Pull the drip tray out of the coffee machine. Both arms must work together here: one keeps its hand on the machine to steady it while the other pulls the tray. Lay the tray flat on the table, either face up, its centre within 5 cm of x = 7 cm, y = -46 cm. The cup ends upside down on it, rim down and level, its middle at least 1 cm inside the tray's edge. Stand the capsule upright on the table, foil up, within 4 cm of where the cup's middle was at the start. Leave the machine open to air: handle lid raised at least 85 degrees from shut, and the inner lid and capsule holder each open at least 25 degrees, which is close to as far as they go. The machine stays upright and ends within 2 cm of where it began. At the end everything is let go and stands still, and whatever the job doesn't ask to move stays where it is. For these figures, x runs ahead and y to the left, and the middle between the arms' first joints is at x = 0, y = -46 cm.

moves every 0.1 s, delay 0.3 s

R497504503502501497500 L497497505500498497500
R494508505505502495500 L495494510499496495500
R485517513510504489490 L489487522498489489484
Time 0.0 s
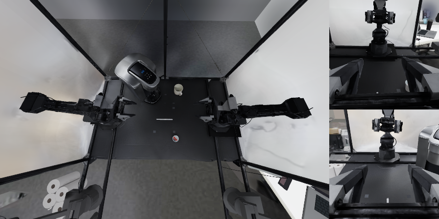C573 R542618292400495500500499600060 L461621292600495498498494400060

R479522519515505485490 L484482533498484485484
R473527525518505481484 L481480541496479485477
R470530526520505479489 L479481545495476487485
R468532528520503478485 L482486547494473493481
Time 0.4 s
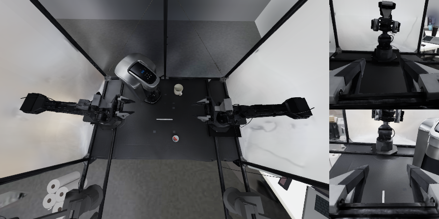C573 R539624293400505501501491600054 L459618296599487505505494400050

R468532528520501477490 L485491544492472499487
R467533530519499477484 L489495540490473506484
R466534530519497477489 L492497538489474510489
R465535532518494477484 L494499535488476513491
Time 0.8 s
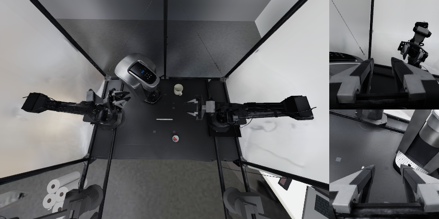C573 R529638302406532509498467594035 L453613312590475535534488407024

R465535533517493477489 L494499533487477515500
R464535533514493478488 L495498528487479517493
R463534533513493479493 L495498526486480518500
R464532531517493480492 L495498525485481518500
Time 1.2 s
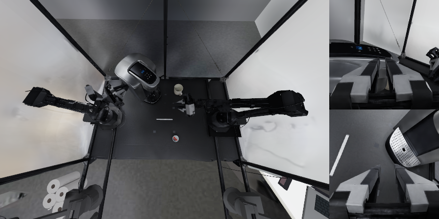C573 R518654311420558515477447581015 L449612326576492565563485424006

R465531531521493481500 L495498524484481517500
R468525528523494485500 L496498522484483516500
R471520524524494488500 L496496520485485514500
R477508516520495493500 L498496515488489510500
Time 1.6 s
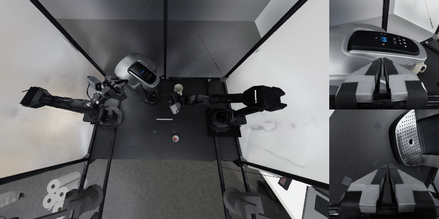C573 R506671322438576520453444568000 L447613335556520580583492444000

R483500512515497497500 L499495511491493507500
R488491508509498501500 L500494506496497503500
R492487505505499502500 L500494503
R494484503502500504500 L501493501
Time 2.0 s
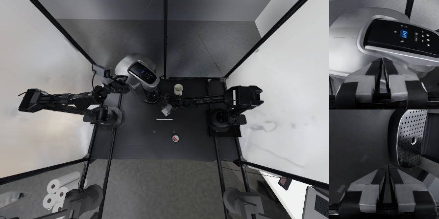C573 R499682329450579535439439551000 L446614342536543583592500460000

R494484501501501504500 L502493502
R495484501501501504500 L502493501
R495484501501501504500 L502493502
R496487501500500503500 L501494501
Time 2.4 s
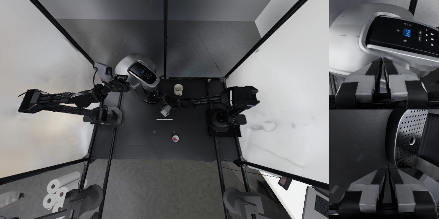C573 R498683330451578538437438546000 L445614343533546582593501462000

R497488501 L500496501
R498490501 L500498501
R499493501
R499496501
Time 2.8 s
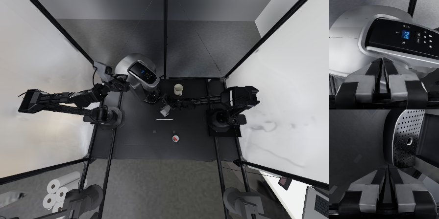C573 R497682330450577539438437546000 L446613343534546582592501462000

R499498501
hold
hold
hold
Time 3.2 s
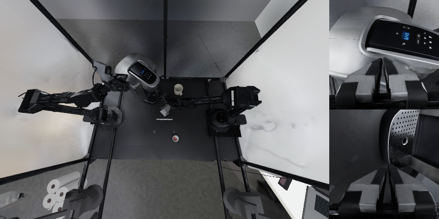C573 R496679330449577539439436546000 L446613343534545583592501462000

R496503505 L499503501
R492506509500501500500 L498505503
R485514517 L496510507
R480525525500503498500 L494516509
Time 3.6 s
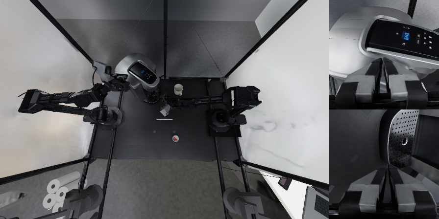C573 R496679330448576539439436546000 L446613343534545583592501462000

R484524521 L494514508
R483523522 L495513506
R479522524 L496514505
R481521523 L497514504
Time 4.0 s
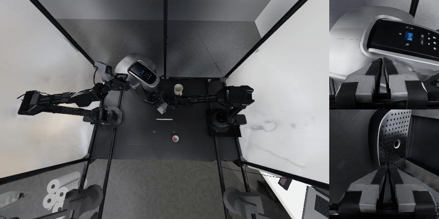C573 R490681336448575540441434546000 L445615346534545583592500462000

R480519526 L497513502
R478520528499502499500 L498511501
R481516524 L498509500
R483516523 L498510500
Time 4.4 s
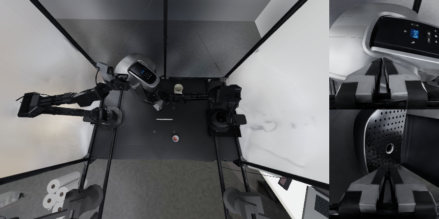C573 R483686344448575540440434546000 L444618347534545583592501461000

R480516522 L498511500
R481515521500502500500 L498510500
R486516518 L498509500
R489514513 L498506499
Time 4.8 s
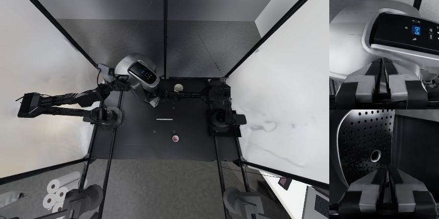C573 R475689351448575540440434546000 L444621348534545583592501461000

R491513510 L498507499
R492510508 L498507500
R494511508 L498506499
R495510507 L498506500
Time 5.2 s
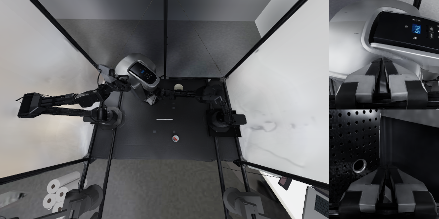C573 R469692357448575541441433546000 L444621348535544583592501461000

R496510506 L498505500
R498509505 L498506499
R498510505 L499505499
R498510505 L499504500
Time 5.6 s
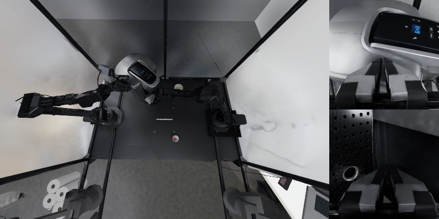C573 R466693359448575541441434547000 L444621348535544583592500461000

R499511505 L499504500
R500514504499499499500 L499504500
R500514503498499498500 L499504500
R504517501497500497500 L499504500
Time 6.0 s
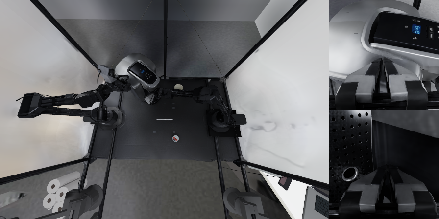C573 R466693359449576541441435548000 L444621348535544583592500461000

R507517500497501496500 L499504500
R513514498496501495500 L498504500
R516510495496501495500 L499504500
R520510491496501494500 L499504500
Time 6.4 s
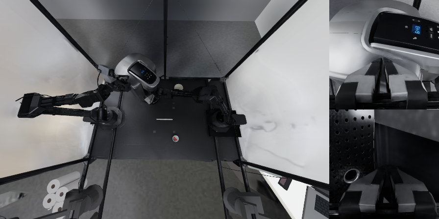C573 R466694358449577539440436547000 L444621348535544583592500461000

R524510490496501493500 L499504500
R525509487496501494500 L498504500
R525509484496501494500 L499504500
R525509481497501495500 L499504500
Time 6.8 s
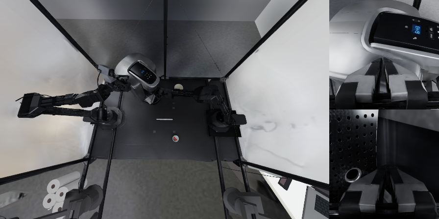C573 R469695357452579537438439549000 L444621348535544583592500461000

R523507477497500496500 L499504500
R522507473498500497500 L498504500
R522508471498500497500 L499504500
R520507468498499497500 L499504499
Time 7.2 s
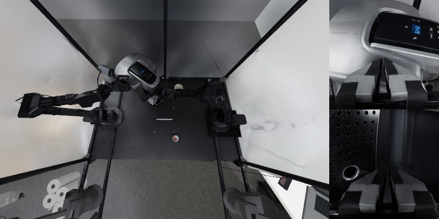C573 R476695354456582535436443552000 L444621348535544583592500461000

R520506467498499497500 L498504500
R520505465499499497500 L499504500
R519505464 L499505500
R518504465 L499504500
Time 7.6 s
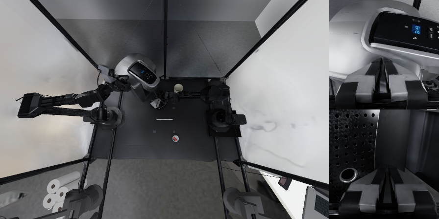C573 R482696346457584534436445553000 L444621348535544583592500461000

R517504468 L498504500
R515504475 L499504500
R513505480 L499504500
R513505483 L498504500
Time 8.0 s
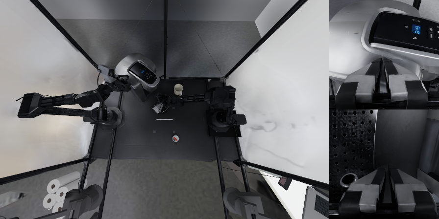C573 R487696336458584534435446554000 L444621348535544583592500461000

R512506484 L499504499
R510505485499499498500 L498504500
R509506486 L499504500
R508506489 L498504500
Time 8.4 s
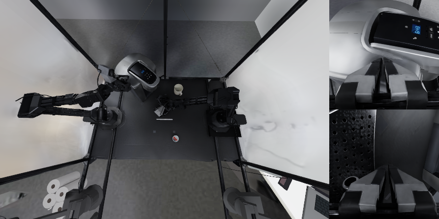C573 R490696330458584534435446553000 L444621348535544583592500461000

R509506489 L498504500
R509506488 L499504500
R509506487 L499504500
R508506490 L499504500
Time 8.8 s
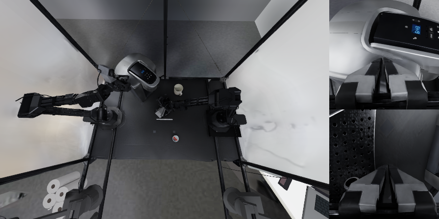C573 R491696328458584534435446553000 L444621348535544583592500461000

R507506492 L499504499
R507507494 L499504499
R506507495 L499505500
R507506495 L499504500
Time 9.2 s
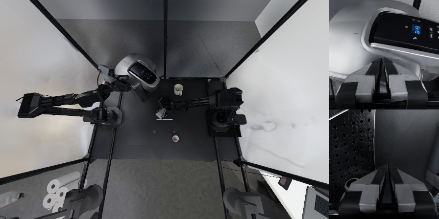C573 R492696326458584533435446553000 L444621348535544583592500461000

R507507495 L499505500
R505506495 L499504500
R504505497 L499504500
R502504499 L498504500
R502503500 L499504500
R502503500 L499505500
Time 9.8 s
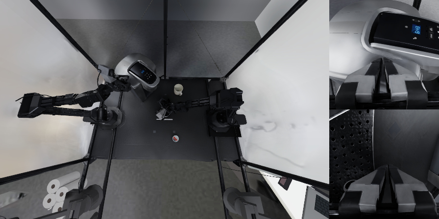C573 R493696324458585533434447553000 L444621348535544583592500461000

R501503500 L499504500
L499504500
L499504500
R499498501 L498500498
R499494502 L497497496
R499484503501499498514 L500493486500501499500
R499474507501498497506 L505489478501502498500
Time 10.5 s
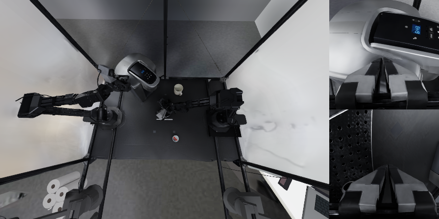C573 R493696324459585533434447553000 L444621348535544583592500461000

R506463514503495493505 L517491465503506495500
R512457521505493490500 L527492456506510493500
R524456530504490485511 L535498451510511492500
R532458536503487481511 L539505450513510493500
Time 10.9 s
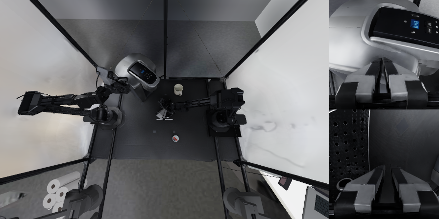C573 R496695324465588532428453550006 L444621343535544583592499462000

R535462541498486479516 L543513459517505495500
R534466543495485479511 L545519468520500496500
R530470548490484482512 L547525482521495497500
R527473552486484484508 L549529490522493497500
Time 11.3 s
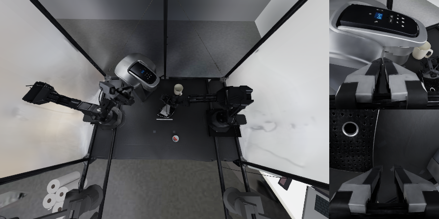C573 R506685331482593530411471534017 L455623327547532582588494453000

R522479552484484488507 L548524503518492496500
R520486549483485490500 L545518514514490495500
R513489537486489495500 L536508529508489495500
R509491527490492498500 L529501536504489495500
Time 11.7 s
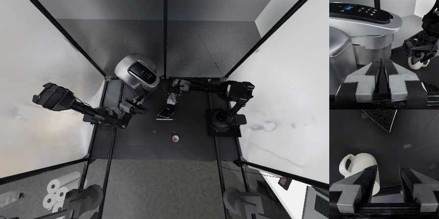C573 R517677346500599515401498513032 L471635320541511590591502458000

R502494515495495500500 L522495534502493496500
R499495508 L518493529501496496500
R498495505 L513491519501499496500
R498495506 L510490512501501497500
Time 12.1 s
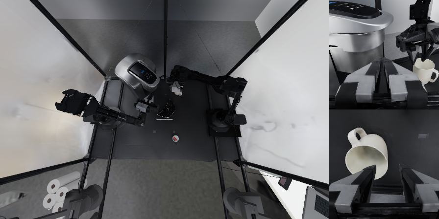C573 R523674358506600500400506499034 L482641330529501596596503471000

R498495505 L507489504500501497500
R499497504 L505490500500501497500
R500498503 L503489499501501497500
R501500503 L503490499501501497500
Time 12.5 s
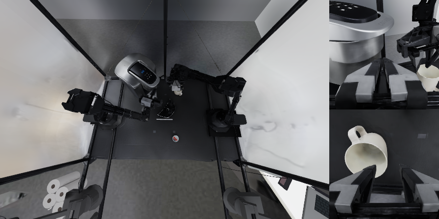C573 R522674358506600499400506497034 L486642337526501596596503474000

L503490499
L502490499
L501491499
L501492499
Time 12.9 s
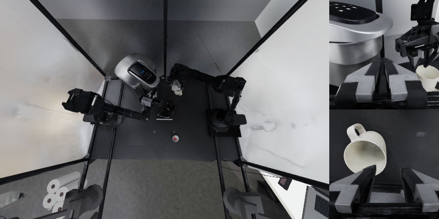C573 R522673359506600499400506497034 L486641338527501596596503473000

L501493499
L500495500
L500497500
hold
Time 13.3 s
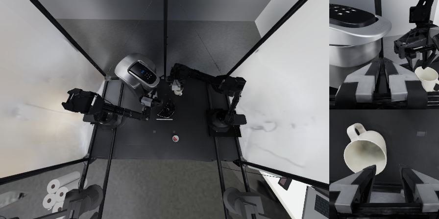C573 R522673359506600499400506497034 L487640337527500596596501473000

hold
hold
hold
hold
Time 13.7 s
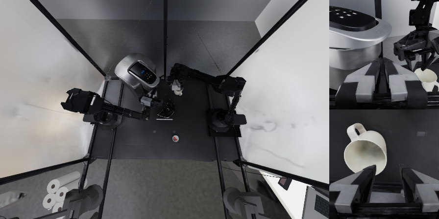C573 R522673359506600499400506497034 L487639337527500596596500473000

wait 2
R501504501 L499498500
R502510502 L500496500
R504522503 L500490500
R506533502 L500485500
R506536501 L498478501
R505533499 L498474501
R503525498 L495470504
R503518497 L493465506
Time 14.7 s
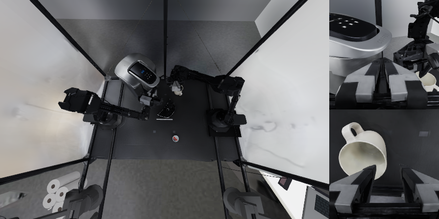C573 R523680361505600499400505498034 L487635337527499596596500473000

R503510497499500499465 L489463509
R503507497499500499465 L487464512
R503504497499500499479 L484467516
R503504497499500499494 L482468518
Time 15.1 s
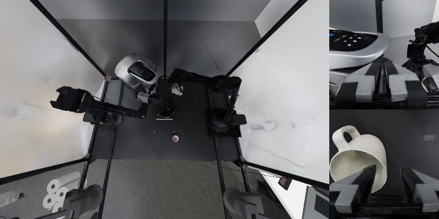C573 R523687361504600500400504498027 L485625338528500596596501472000

R503504497499500499494 L479471520
R503504497499500499494 L477474521
R503504496 L475479522
R503504498 L474483523
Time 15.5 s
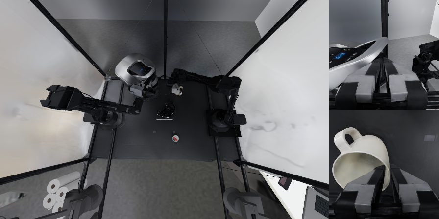C573 R523687361505600499400505498006 L481614342529500596596500471000

R502500498 L473488524
R503498498 L473492524
R502498498 L481497518
R502492498 L483500516
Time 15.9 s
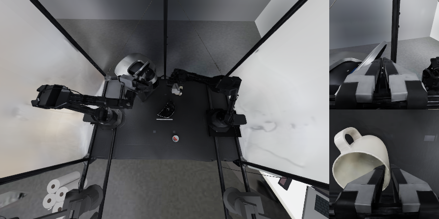C573 R523687361505600500400505498006 L473605348529500596596498471000

R502487498 L485503515500499503500
R500483499 L485504515500499503500
R498479501 L487504514500498503500
R496476502502501502494 L490505512500498503500
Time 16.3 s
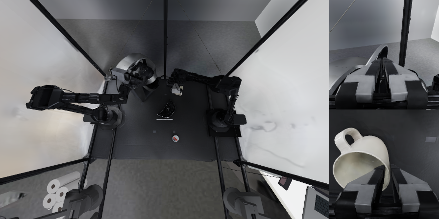C573 R524687360506600498400506497006 L466602353529499596596498471000

R496475503502500503494 L493506510500499503500
R496476502502500503494 L494507509500499503500
R496477503503500503494 L494507509501498503500
R496478503502500503494 L494507508500498503500
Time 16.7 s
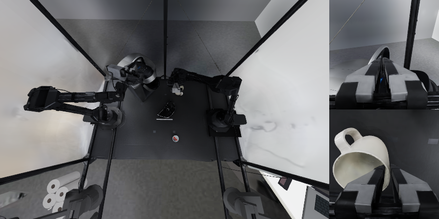C573 R525685360508600497400508497006 L462601356529500596596498471000

R495477503503500503494 L494507509
R495479502502500503494 L496507507
R496482502502500503494 L497507506500498503500
R497484502502500503494 L499508505500499503500
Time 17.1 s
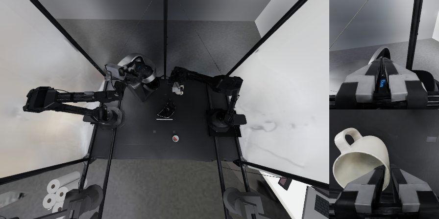C573 R525682360509600497400508497006 L460601357529499596596498471000

R496486502502500503494 L499508505
R496486502502500503494 L499507505
R496486502502500503494 L499508505500498503500
R497488501502500503494 L499507504
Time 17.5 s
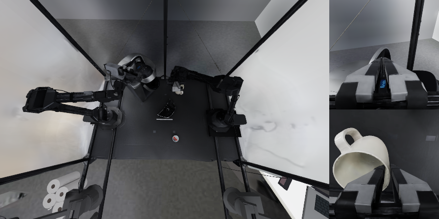C573 R525681360509600497400509497006 L460601358529499596596498471000

R498493501 L501506503
R498497500 L502505501
L502503500
L501501499
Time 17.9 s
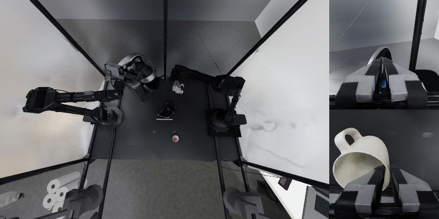C573 R524678360506600498400506498006 L459602359527499596596500473000

hold
hold
hold
hold
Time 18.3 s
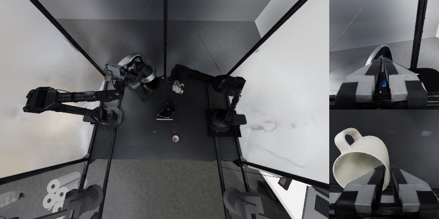C573 R524677361505600499400505498006 L459603360527500596596501473000

hold
R501499498502502501494 L503498494
R501498495505503503494 L505497489
R502494488510506508494 L509494477500502499514
R502493481513508512494 L514490466502504500505
R502490475514509518494 L515490456506509501500
R502490474515509521494 L513492452510512502500
R504491475513509524494 L508495451515517504508
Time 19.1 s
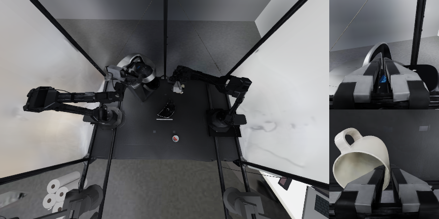C573 R524675359499600507400498504006 L459603356526500596596502474005

R503492474511508525494 L504497450518521505509
R503492474507507527494 L503501450520523505511
R503493473504506527494 L503503449521523505507
R502494474501504528494 L506511452521522507509
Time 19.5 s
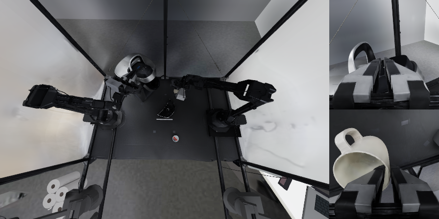C573 R525669351474593526406469515006 L463601340541489591591511460006

R501496473499503528494 L509517455521521508506
R497499472495502528494 L512526461521518511509
R492500470493501528494 L515534464522516513507
R489502470489500528494 L518540464521516515510
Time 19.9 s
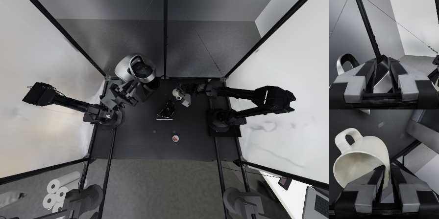C573 R526663343446576535425437519006 L464604323564472572577531444018

R488503469487499527494 L519544464521517516507
R487504467485496526494 L519546464520517517510
R486504465484494525494 L519547466519517517507
R487508467481493522494 L519549467517517516510
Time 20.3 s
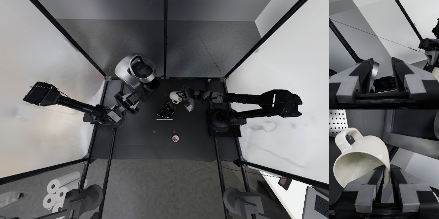C573 R523659334423554533453416528006 L468615311581467549558558443029

R488510468479492520494 L520550468516517516507
R489510470477491518494 L523552475514516517506
R490510470475490517494 L525552482512515516500
R492511472476490514494 L526550492510511515500
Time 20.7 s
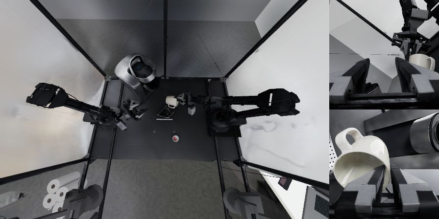C573 R519655324407530521481411541006 L475632298594476523532581451041

R493511475477490512494 L528544497508509512500
R495512480482491507494 L522532498504507509500
R497513485486493504494 L516522499502505506500
R498513491492496501494 L509510499499503502500
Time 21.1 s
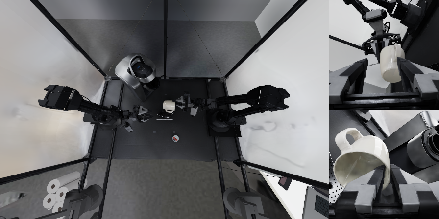C573 R515653316401510506496422562006 L484650292600494504507593463045

R499513494495498499494 L505502500
R500512495496499498494 L502497501
R500513497496499497494 L502496501
R500513497496499497494 L502496502
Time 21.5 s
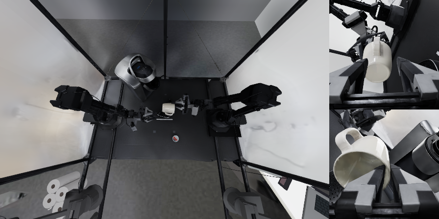C573 R514653312400502499498429570006 L488659292600502497498595468045

R500512497496499498494 L502496502
R500510498497499498494 L501497502
R500507498 L501497501
R501504498
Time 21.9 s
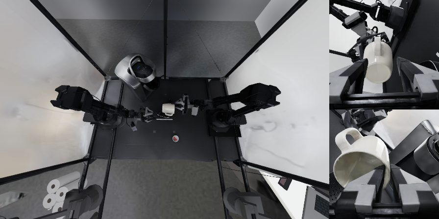C573 R513654312400503498497430571006 L489658292600501497498594467045

R501503499
R501502499
hold
hold
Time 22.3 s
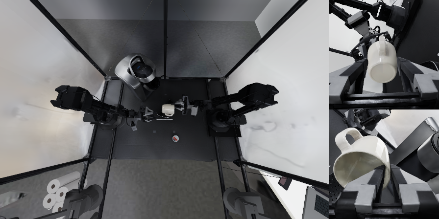C573 R513656311400504498496431573006 L489658292600501498499594466045

hold
L506500501
L511501502
L522505503501500501500
L531506504
L523506504
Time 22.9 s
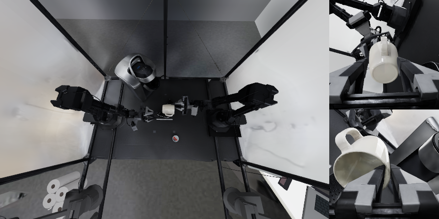C573 R513656311400504497495432573006 L490657292600500498499594466045

L521504503
L521503503
L522504502
L517503502
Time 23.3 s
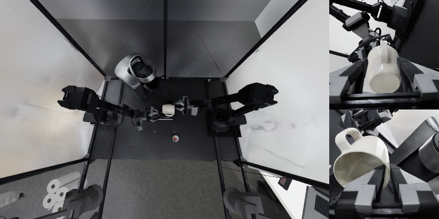C573 R513657311400504497495432573006 L498658293600500498499594466045

L514503502
L512502501
L511501501
L509501501
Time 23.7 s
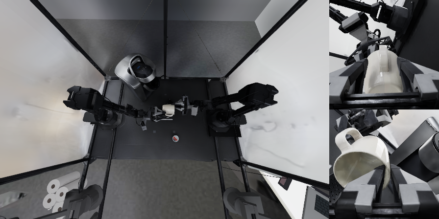C573 R513657311400504497495432573006 L505659293600500498499594466045

L509501501
L506501501
L506501500
L506502501
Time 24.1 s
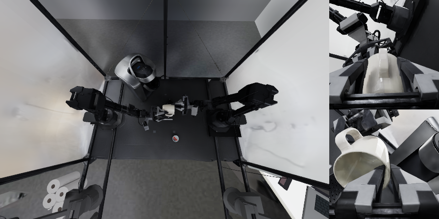C573 R513657311400504497495432573006 L509659293600500498499594466045

L505501500500499500460
L502501500500499500460
L501500500501500500469
L501499500501500500486
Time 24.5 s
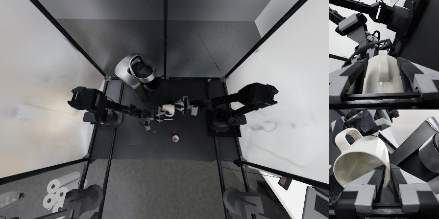C573 R513657311400504497495432573006 L511659293600500498499594466038

L501499499501500500486
L501500499501500500486
hold
hold
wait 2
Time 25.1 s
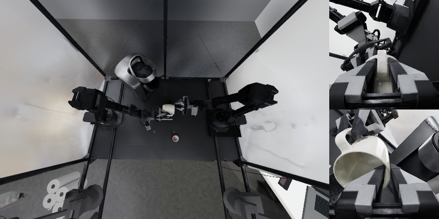C573 R514656311400504497495432573006 L511659294600501499499594466015

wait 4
R499499500501500500520
R499499500501500500520
R499499499500500500515
R499498499 L498501500
R499498500 L498501499
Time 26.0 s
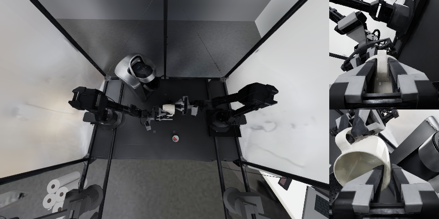C573 R514657311400505498495431573016 L511659294600500499499594467015

R500498501
R500498501
R505498501
R509499501 L498502500
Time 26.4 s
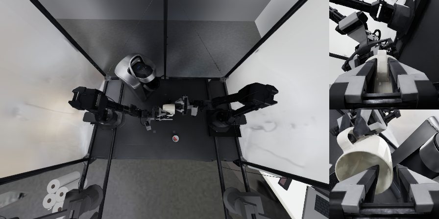C573 R514657311400505497495431573024 L511659294600500499499594467015

R520499497
R528502495498500499500
R529505483494499496506 L499500501501500503490
R527510472490497493506 L498502502503500507490
R521515455487495489511 L495503504506500514490
R516519445485493486509 L493505506508500520490
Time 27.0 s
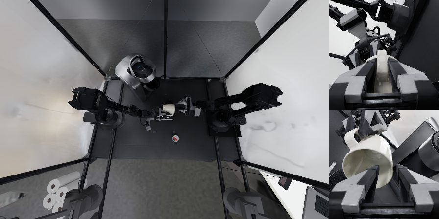C573 R519656309400505497494432573026 L511660293600501499498594467015

R514521439484492484513 L491506509510500525490
R513522440483492484509 L490508511511500528490
R512524442484493482512 L492506513510500529490
R512526444484494481509 L494506513509501529490
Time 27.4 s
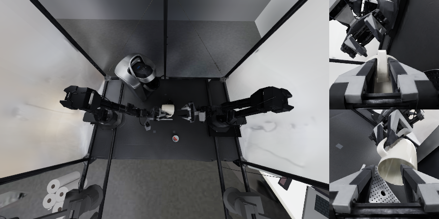C573 R526660294402516489482446582039 L509663293598521498480595475015

R510533450486497478510 L498507512508503529490
R507536454486499477506 L500507511508504529490
R504541461488501476500 L503506510507505529490
R503542466490502476500 L503511510505505531490
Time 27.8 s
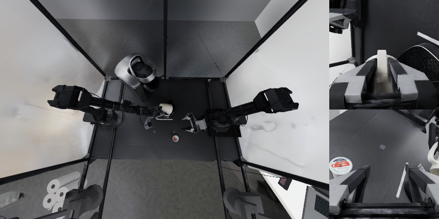C573 R530668273409532476466470589054 L505668296584555501446583489015

R501533475493502481500 L503512510504505532490
R500524483496502487500 L502513509503506532490
R500514491498501493500 L502512509502507531490
R499507496499500497500 L502511510501507531490
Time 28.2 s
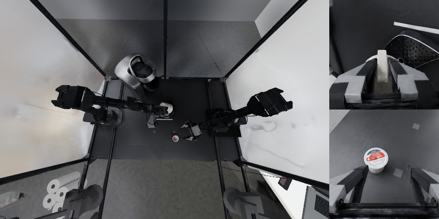C573 R532681259420552470462494592058 L505672298558581503419558502015

R500504499 L501510509500507529490
R499503500 L502507508499507527490
R499502500 L501504507499505520490
R499502500 L501502506499503514490
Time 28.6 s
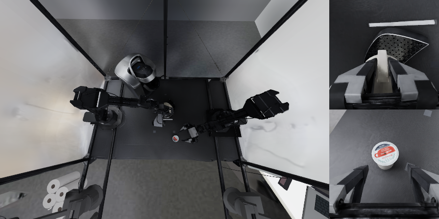C573 R532685256424558469463501593058 L505677300524597502404523512015

L501498506499501507490
L502496505
L502495506
L502496505
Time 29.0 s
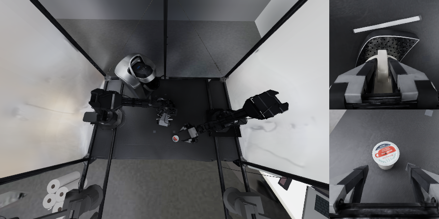C573 R532686256424558469463501593058 L505680300501600501402500519015

L501496505
L501496505
L501497504
L501497502
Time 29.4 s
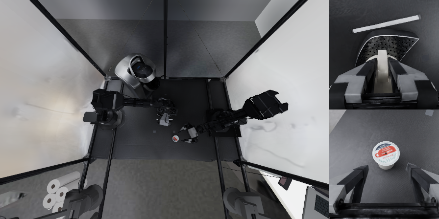C573 R532686256425558469462500593058 L505680301499600501402499519015

hold
hold
hold
hold
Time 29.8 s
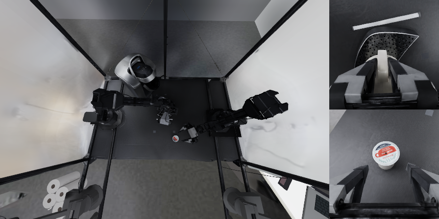C573 R532686256425558469462500593058 L505679302499600500402499518015

R498503499 L503502498
R494505497 L506503498
R488510494 L507507497
R484513491 L509511497
R482514490 L506513497
R483514491 L503513496
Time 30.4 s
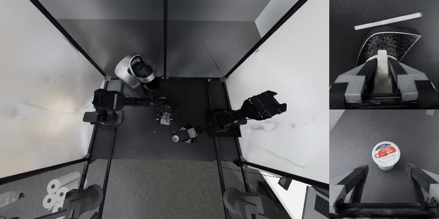C573 R530687255425558469462500593058 L507679302499600500402499518015

R486512492 L502510496
R488509493 L500509496
R492505495 L498507496
R494502496 L497507496
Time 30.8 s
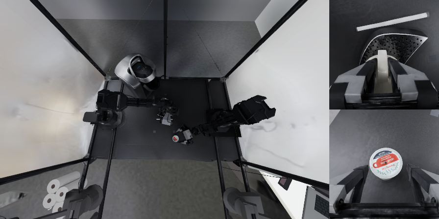C573 R524693253425559470463500593058 L509683302500600500402500518015

R497500497500500501460 L497505496
R499499498500500501460 L497505496
R500498497500500501460 L496505496
R501498497500499500460 L497504496
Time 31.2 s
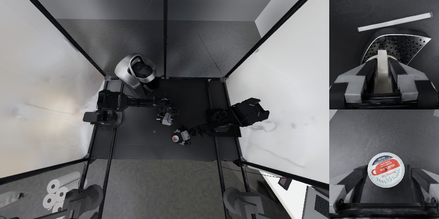C573 R521695252425559470463500593053 L509684302500600500402500518015

R501498497500499500460 L497503496
R501499498 L499500497500500500519
R501498498 L499501498500500500519
R501498498 L499500498500500500514
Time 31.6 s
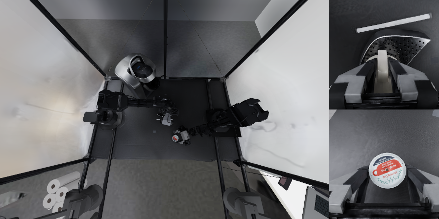C573 R521695252425559470464500593048 L509685302500600500402500518015

R501498498
R500498499
hold
hold
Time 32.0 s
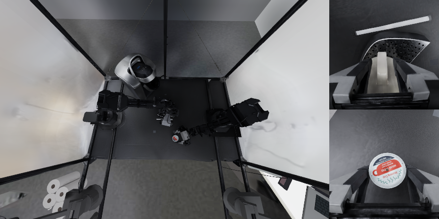C573 R521696252425559470463500593048 L508686301499600500402499519032

hold
L501498501
R500495500 L501494500
R500491501 L501490501
R500483500 L501478500
R501479500 L503466500
R500482500 L504462500
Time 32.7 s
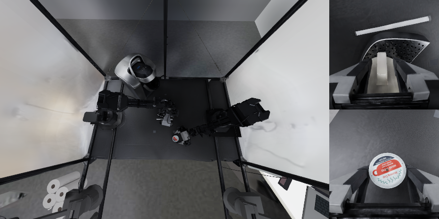C573 R521694251425559470463500593048 L508686301499600500402499519032

R501490500 L504466501
R500493500 L503472501
R500496500 L503476500
R500497500 L503479500
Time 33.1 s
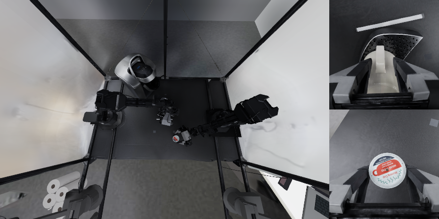C573 R521688251425558470463500593048 L508678301498600500402498518032

L503484501
L503485500
L503485500
L502484501
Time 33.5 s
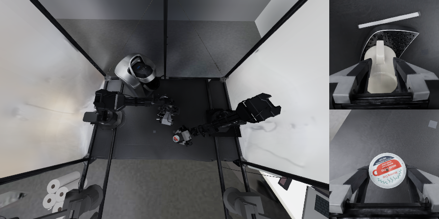C573 R521687251425559470463501593048 L508673301498600500402498518032

L503483501
L503484501
L503487501
L503490501
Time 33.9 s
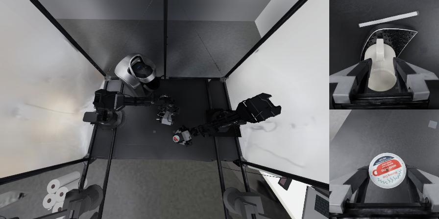C573 R521686251425559470463501593048 L508670301498600500402498518032

L502491501
L502492501
L502491500
L502493501
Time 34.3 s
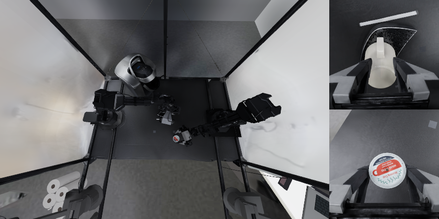C573 R521686251425559470463500593048 L508669301498600500402498518032

L502493501
L502496500
hold
hold
hold
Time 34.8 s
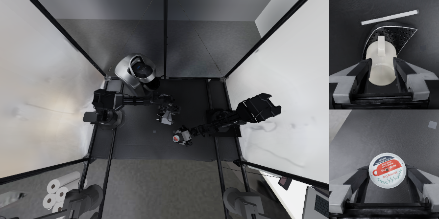C573 R521686251425559470463500593048 L508667301499600501402499518032

hold
R503501508500502500490 L495497499
R505500515500503500490 L489496498
R511499528500506499490 L480493497
R514499539501509499490 L474492496
R515500539500510498490 L473493496
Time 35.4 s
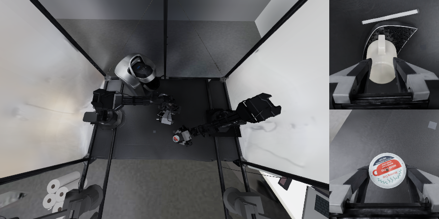C573 R521686252425558470463500593048 L508666301500600501402500518032

R516500540500510498490 L474494495
R517501542500511498490 L473495495
R518502544500512498490 L473495495
R519503544500513498490 L478498496
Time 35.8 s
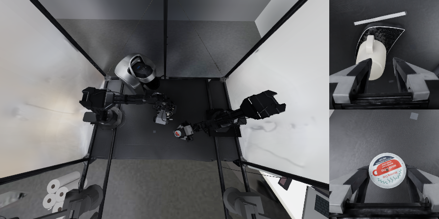C573 R525685262423559477471500596048 L500661300501600501402501518032

R519502543500513499490 L484501497
R519502543500513499490 L487503497
R519502543500514499490 L491506498
R520503543500514499490 L495507499
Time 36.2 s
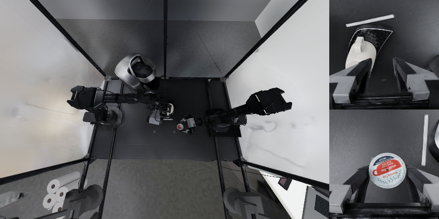C573 R530685276421560487484500599048 L493657299501600501402501518032

R521504542500514499490 L497508499
R519504543499515499490 L497508499
R517504543499516499490 L498507499
R516505541499515498490 L498508499
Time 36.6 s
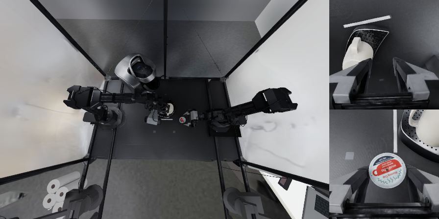C573 R536684290419559500500500600048 L490656299501600501402501518032

R512507540499515498490 L498507499
R507508542499515498490 L499506500
R504509540499515497490 L500505499
R498508541499514498490 L500504499
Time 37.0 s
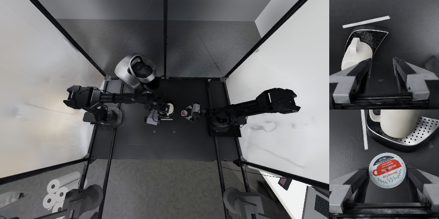C573 R540684305420559514517500599048 L490656299501600501402501518032

R495508541499513498490 L500503500
R494509543499513498490 L500502500
R493509544499513499490
R493508543499512499490
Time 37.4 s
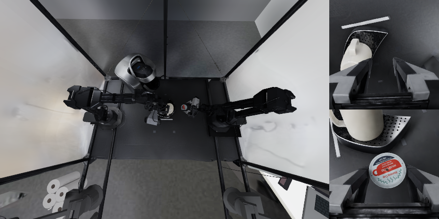C573 R540685318424560526533500594048 L490657299500600501402500518032

R494508543499512500490
R494508543499511500490
R493508543500510500490
R494508543500510501490
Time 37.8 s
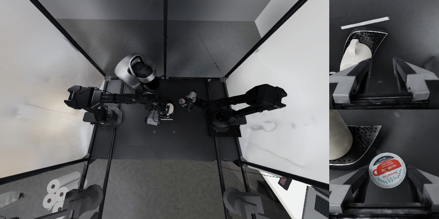C573 R537687333429560537546499589048 L490657299500600501402500518032

R494509543500510501490
R493509543500509501490
R495508538500508501490
R497511529500506501490
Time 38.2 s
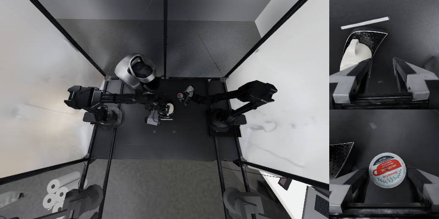C573 R534689347433560545555500583048 L490657299500600501402500518032

R498513524500505501490
R500514514500503501490
R501513508
R502510504
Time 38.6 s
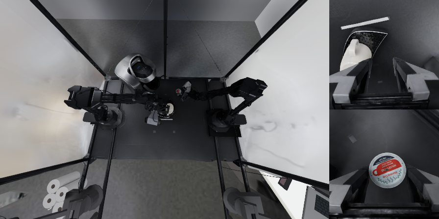C573 R531692359436559550562499579048 L490657299500600501402500518032

R502507502
R502504503499502500514
R503502502499502500513
R503502502499501500511
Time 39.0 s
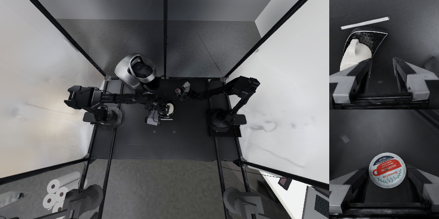C573 R531695361437558551562499578048 L490657299500600501402500518032

R503502502
R503503501
R503502502
R502501501
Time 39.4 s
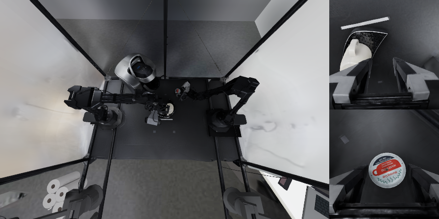C573 R530696361437558551563499578059 L490657299500600501402500518032

R504499499
R505497497
R509492492
R513487489
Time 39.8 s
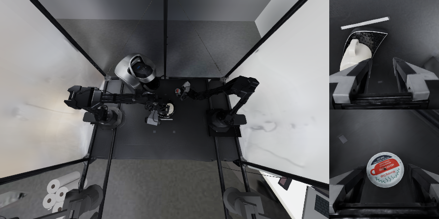C573 R531696362437558551563500577059 L490657299500600501402500518032

R516479487
R517477486
R513482489
R511484491
R510485492
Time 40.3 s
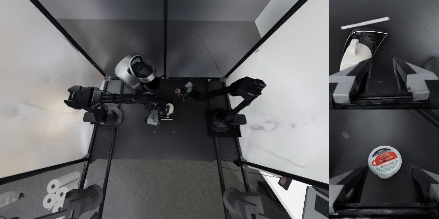C573 R535692358437559551563500577059 L490657299500600501402500518032

R510485492
R509487493
R508490493
R506493495
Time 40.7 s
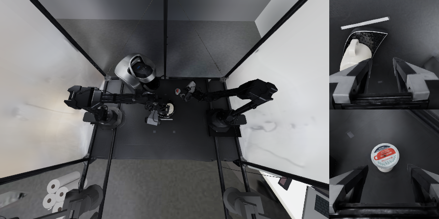C573 R538687356437558551563500577059 L490657299500600501402500518032

R505494495
R505493495
R505492495
R505492495
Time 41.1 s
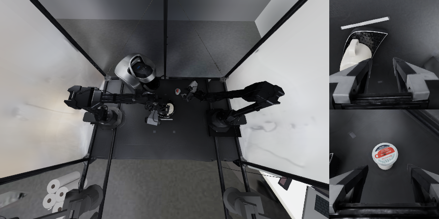C573 R540683354437558551564501577059 L490657299500600501402500518032

R504496496
R503499497
R502500497
R502500497
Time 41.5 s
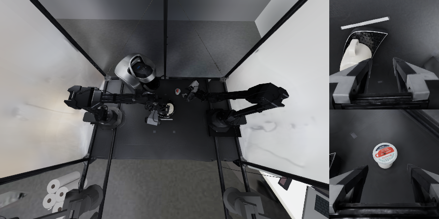C573 R541681353437558551564501577059 L490657299500600501402500518032

R502500497
R502500498
R502500498
hold
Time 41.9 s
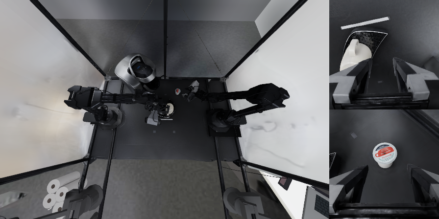C573 R542681353437558551564501577059 L490657299500600501402500518032

hold
hold
hold
hold
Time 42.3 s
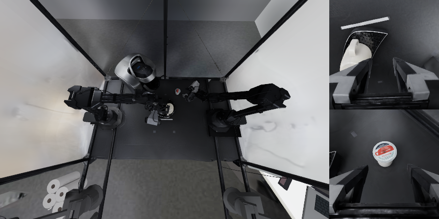C573 R542681353437558551564500577059 L490657299500600501402500518032

hold
hold
hold
hold
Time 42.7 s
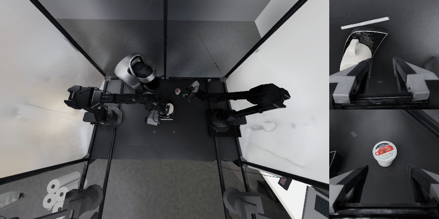C573 R542681353437558551564500577059 L490657299500600501402500518032

hold
hold
hold
hold
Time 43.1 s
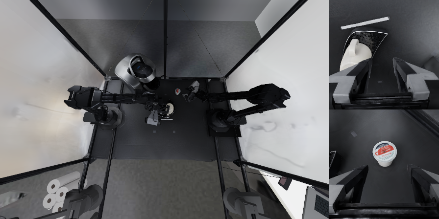C573 R542681353437558551564500577059 L490657299500600501402500518032

hold
hold
hold
hold
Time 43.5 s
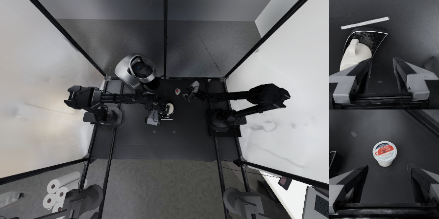C573 R542681353437558551564500577059 L490657299500600501402500518032

done
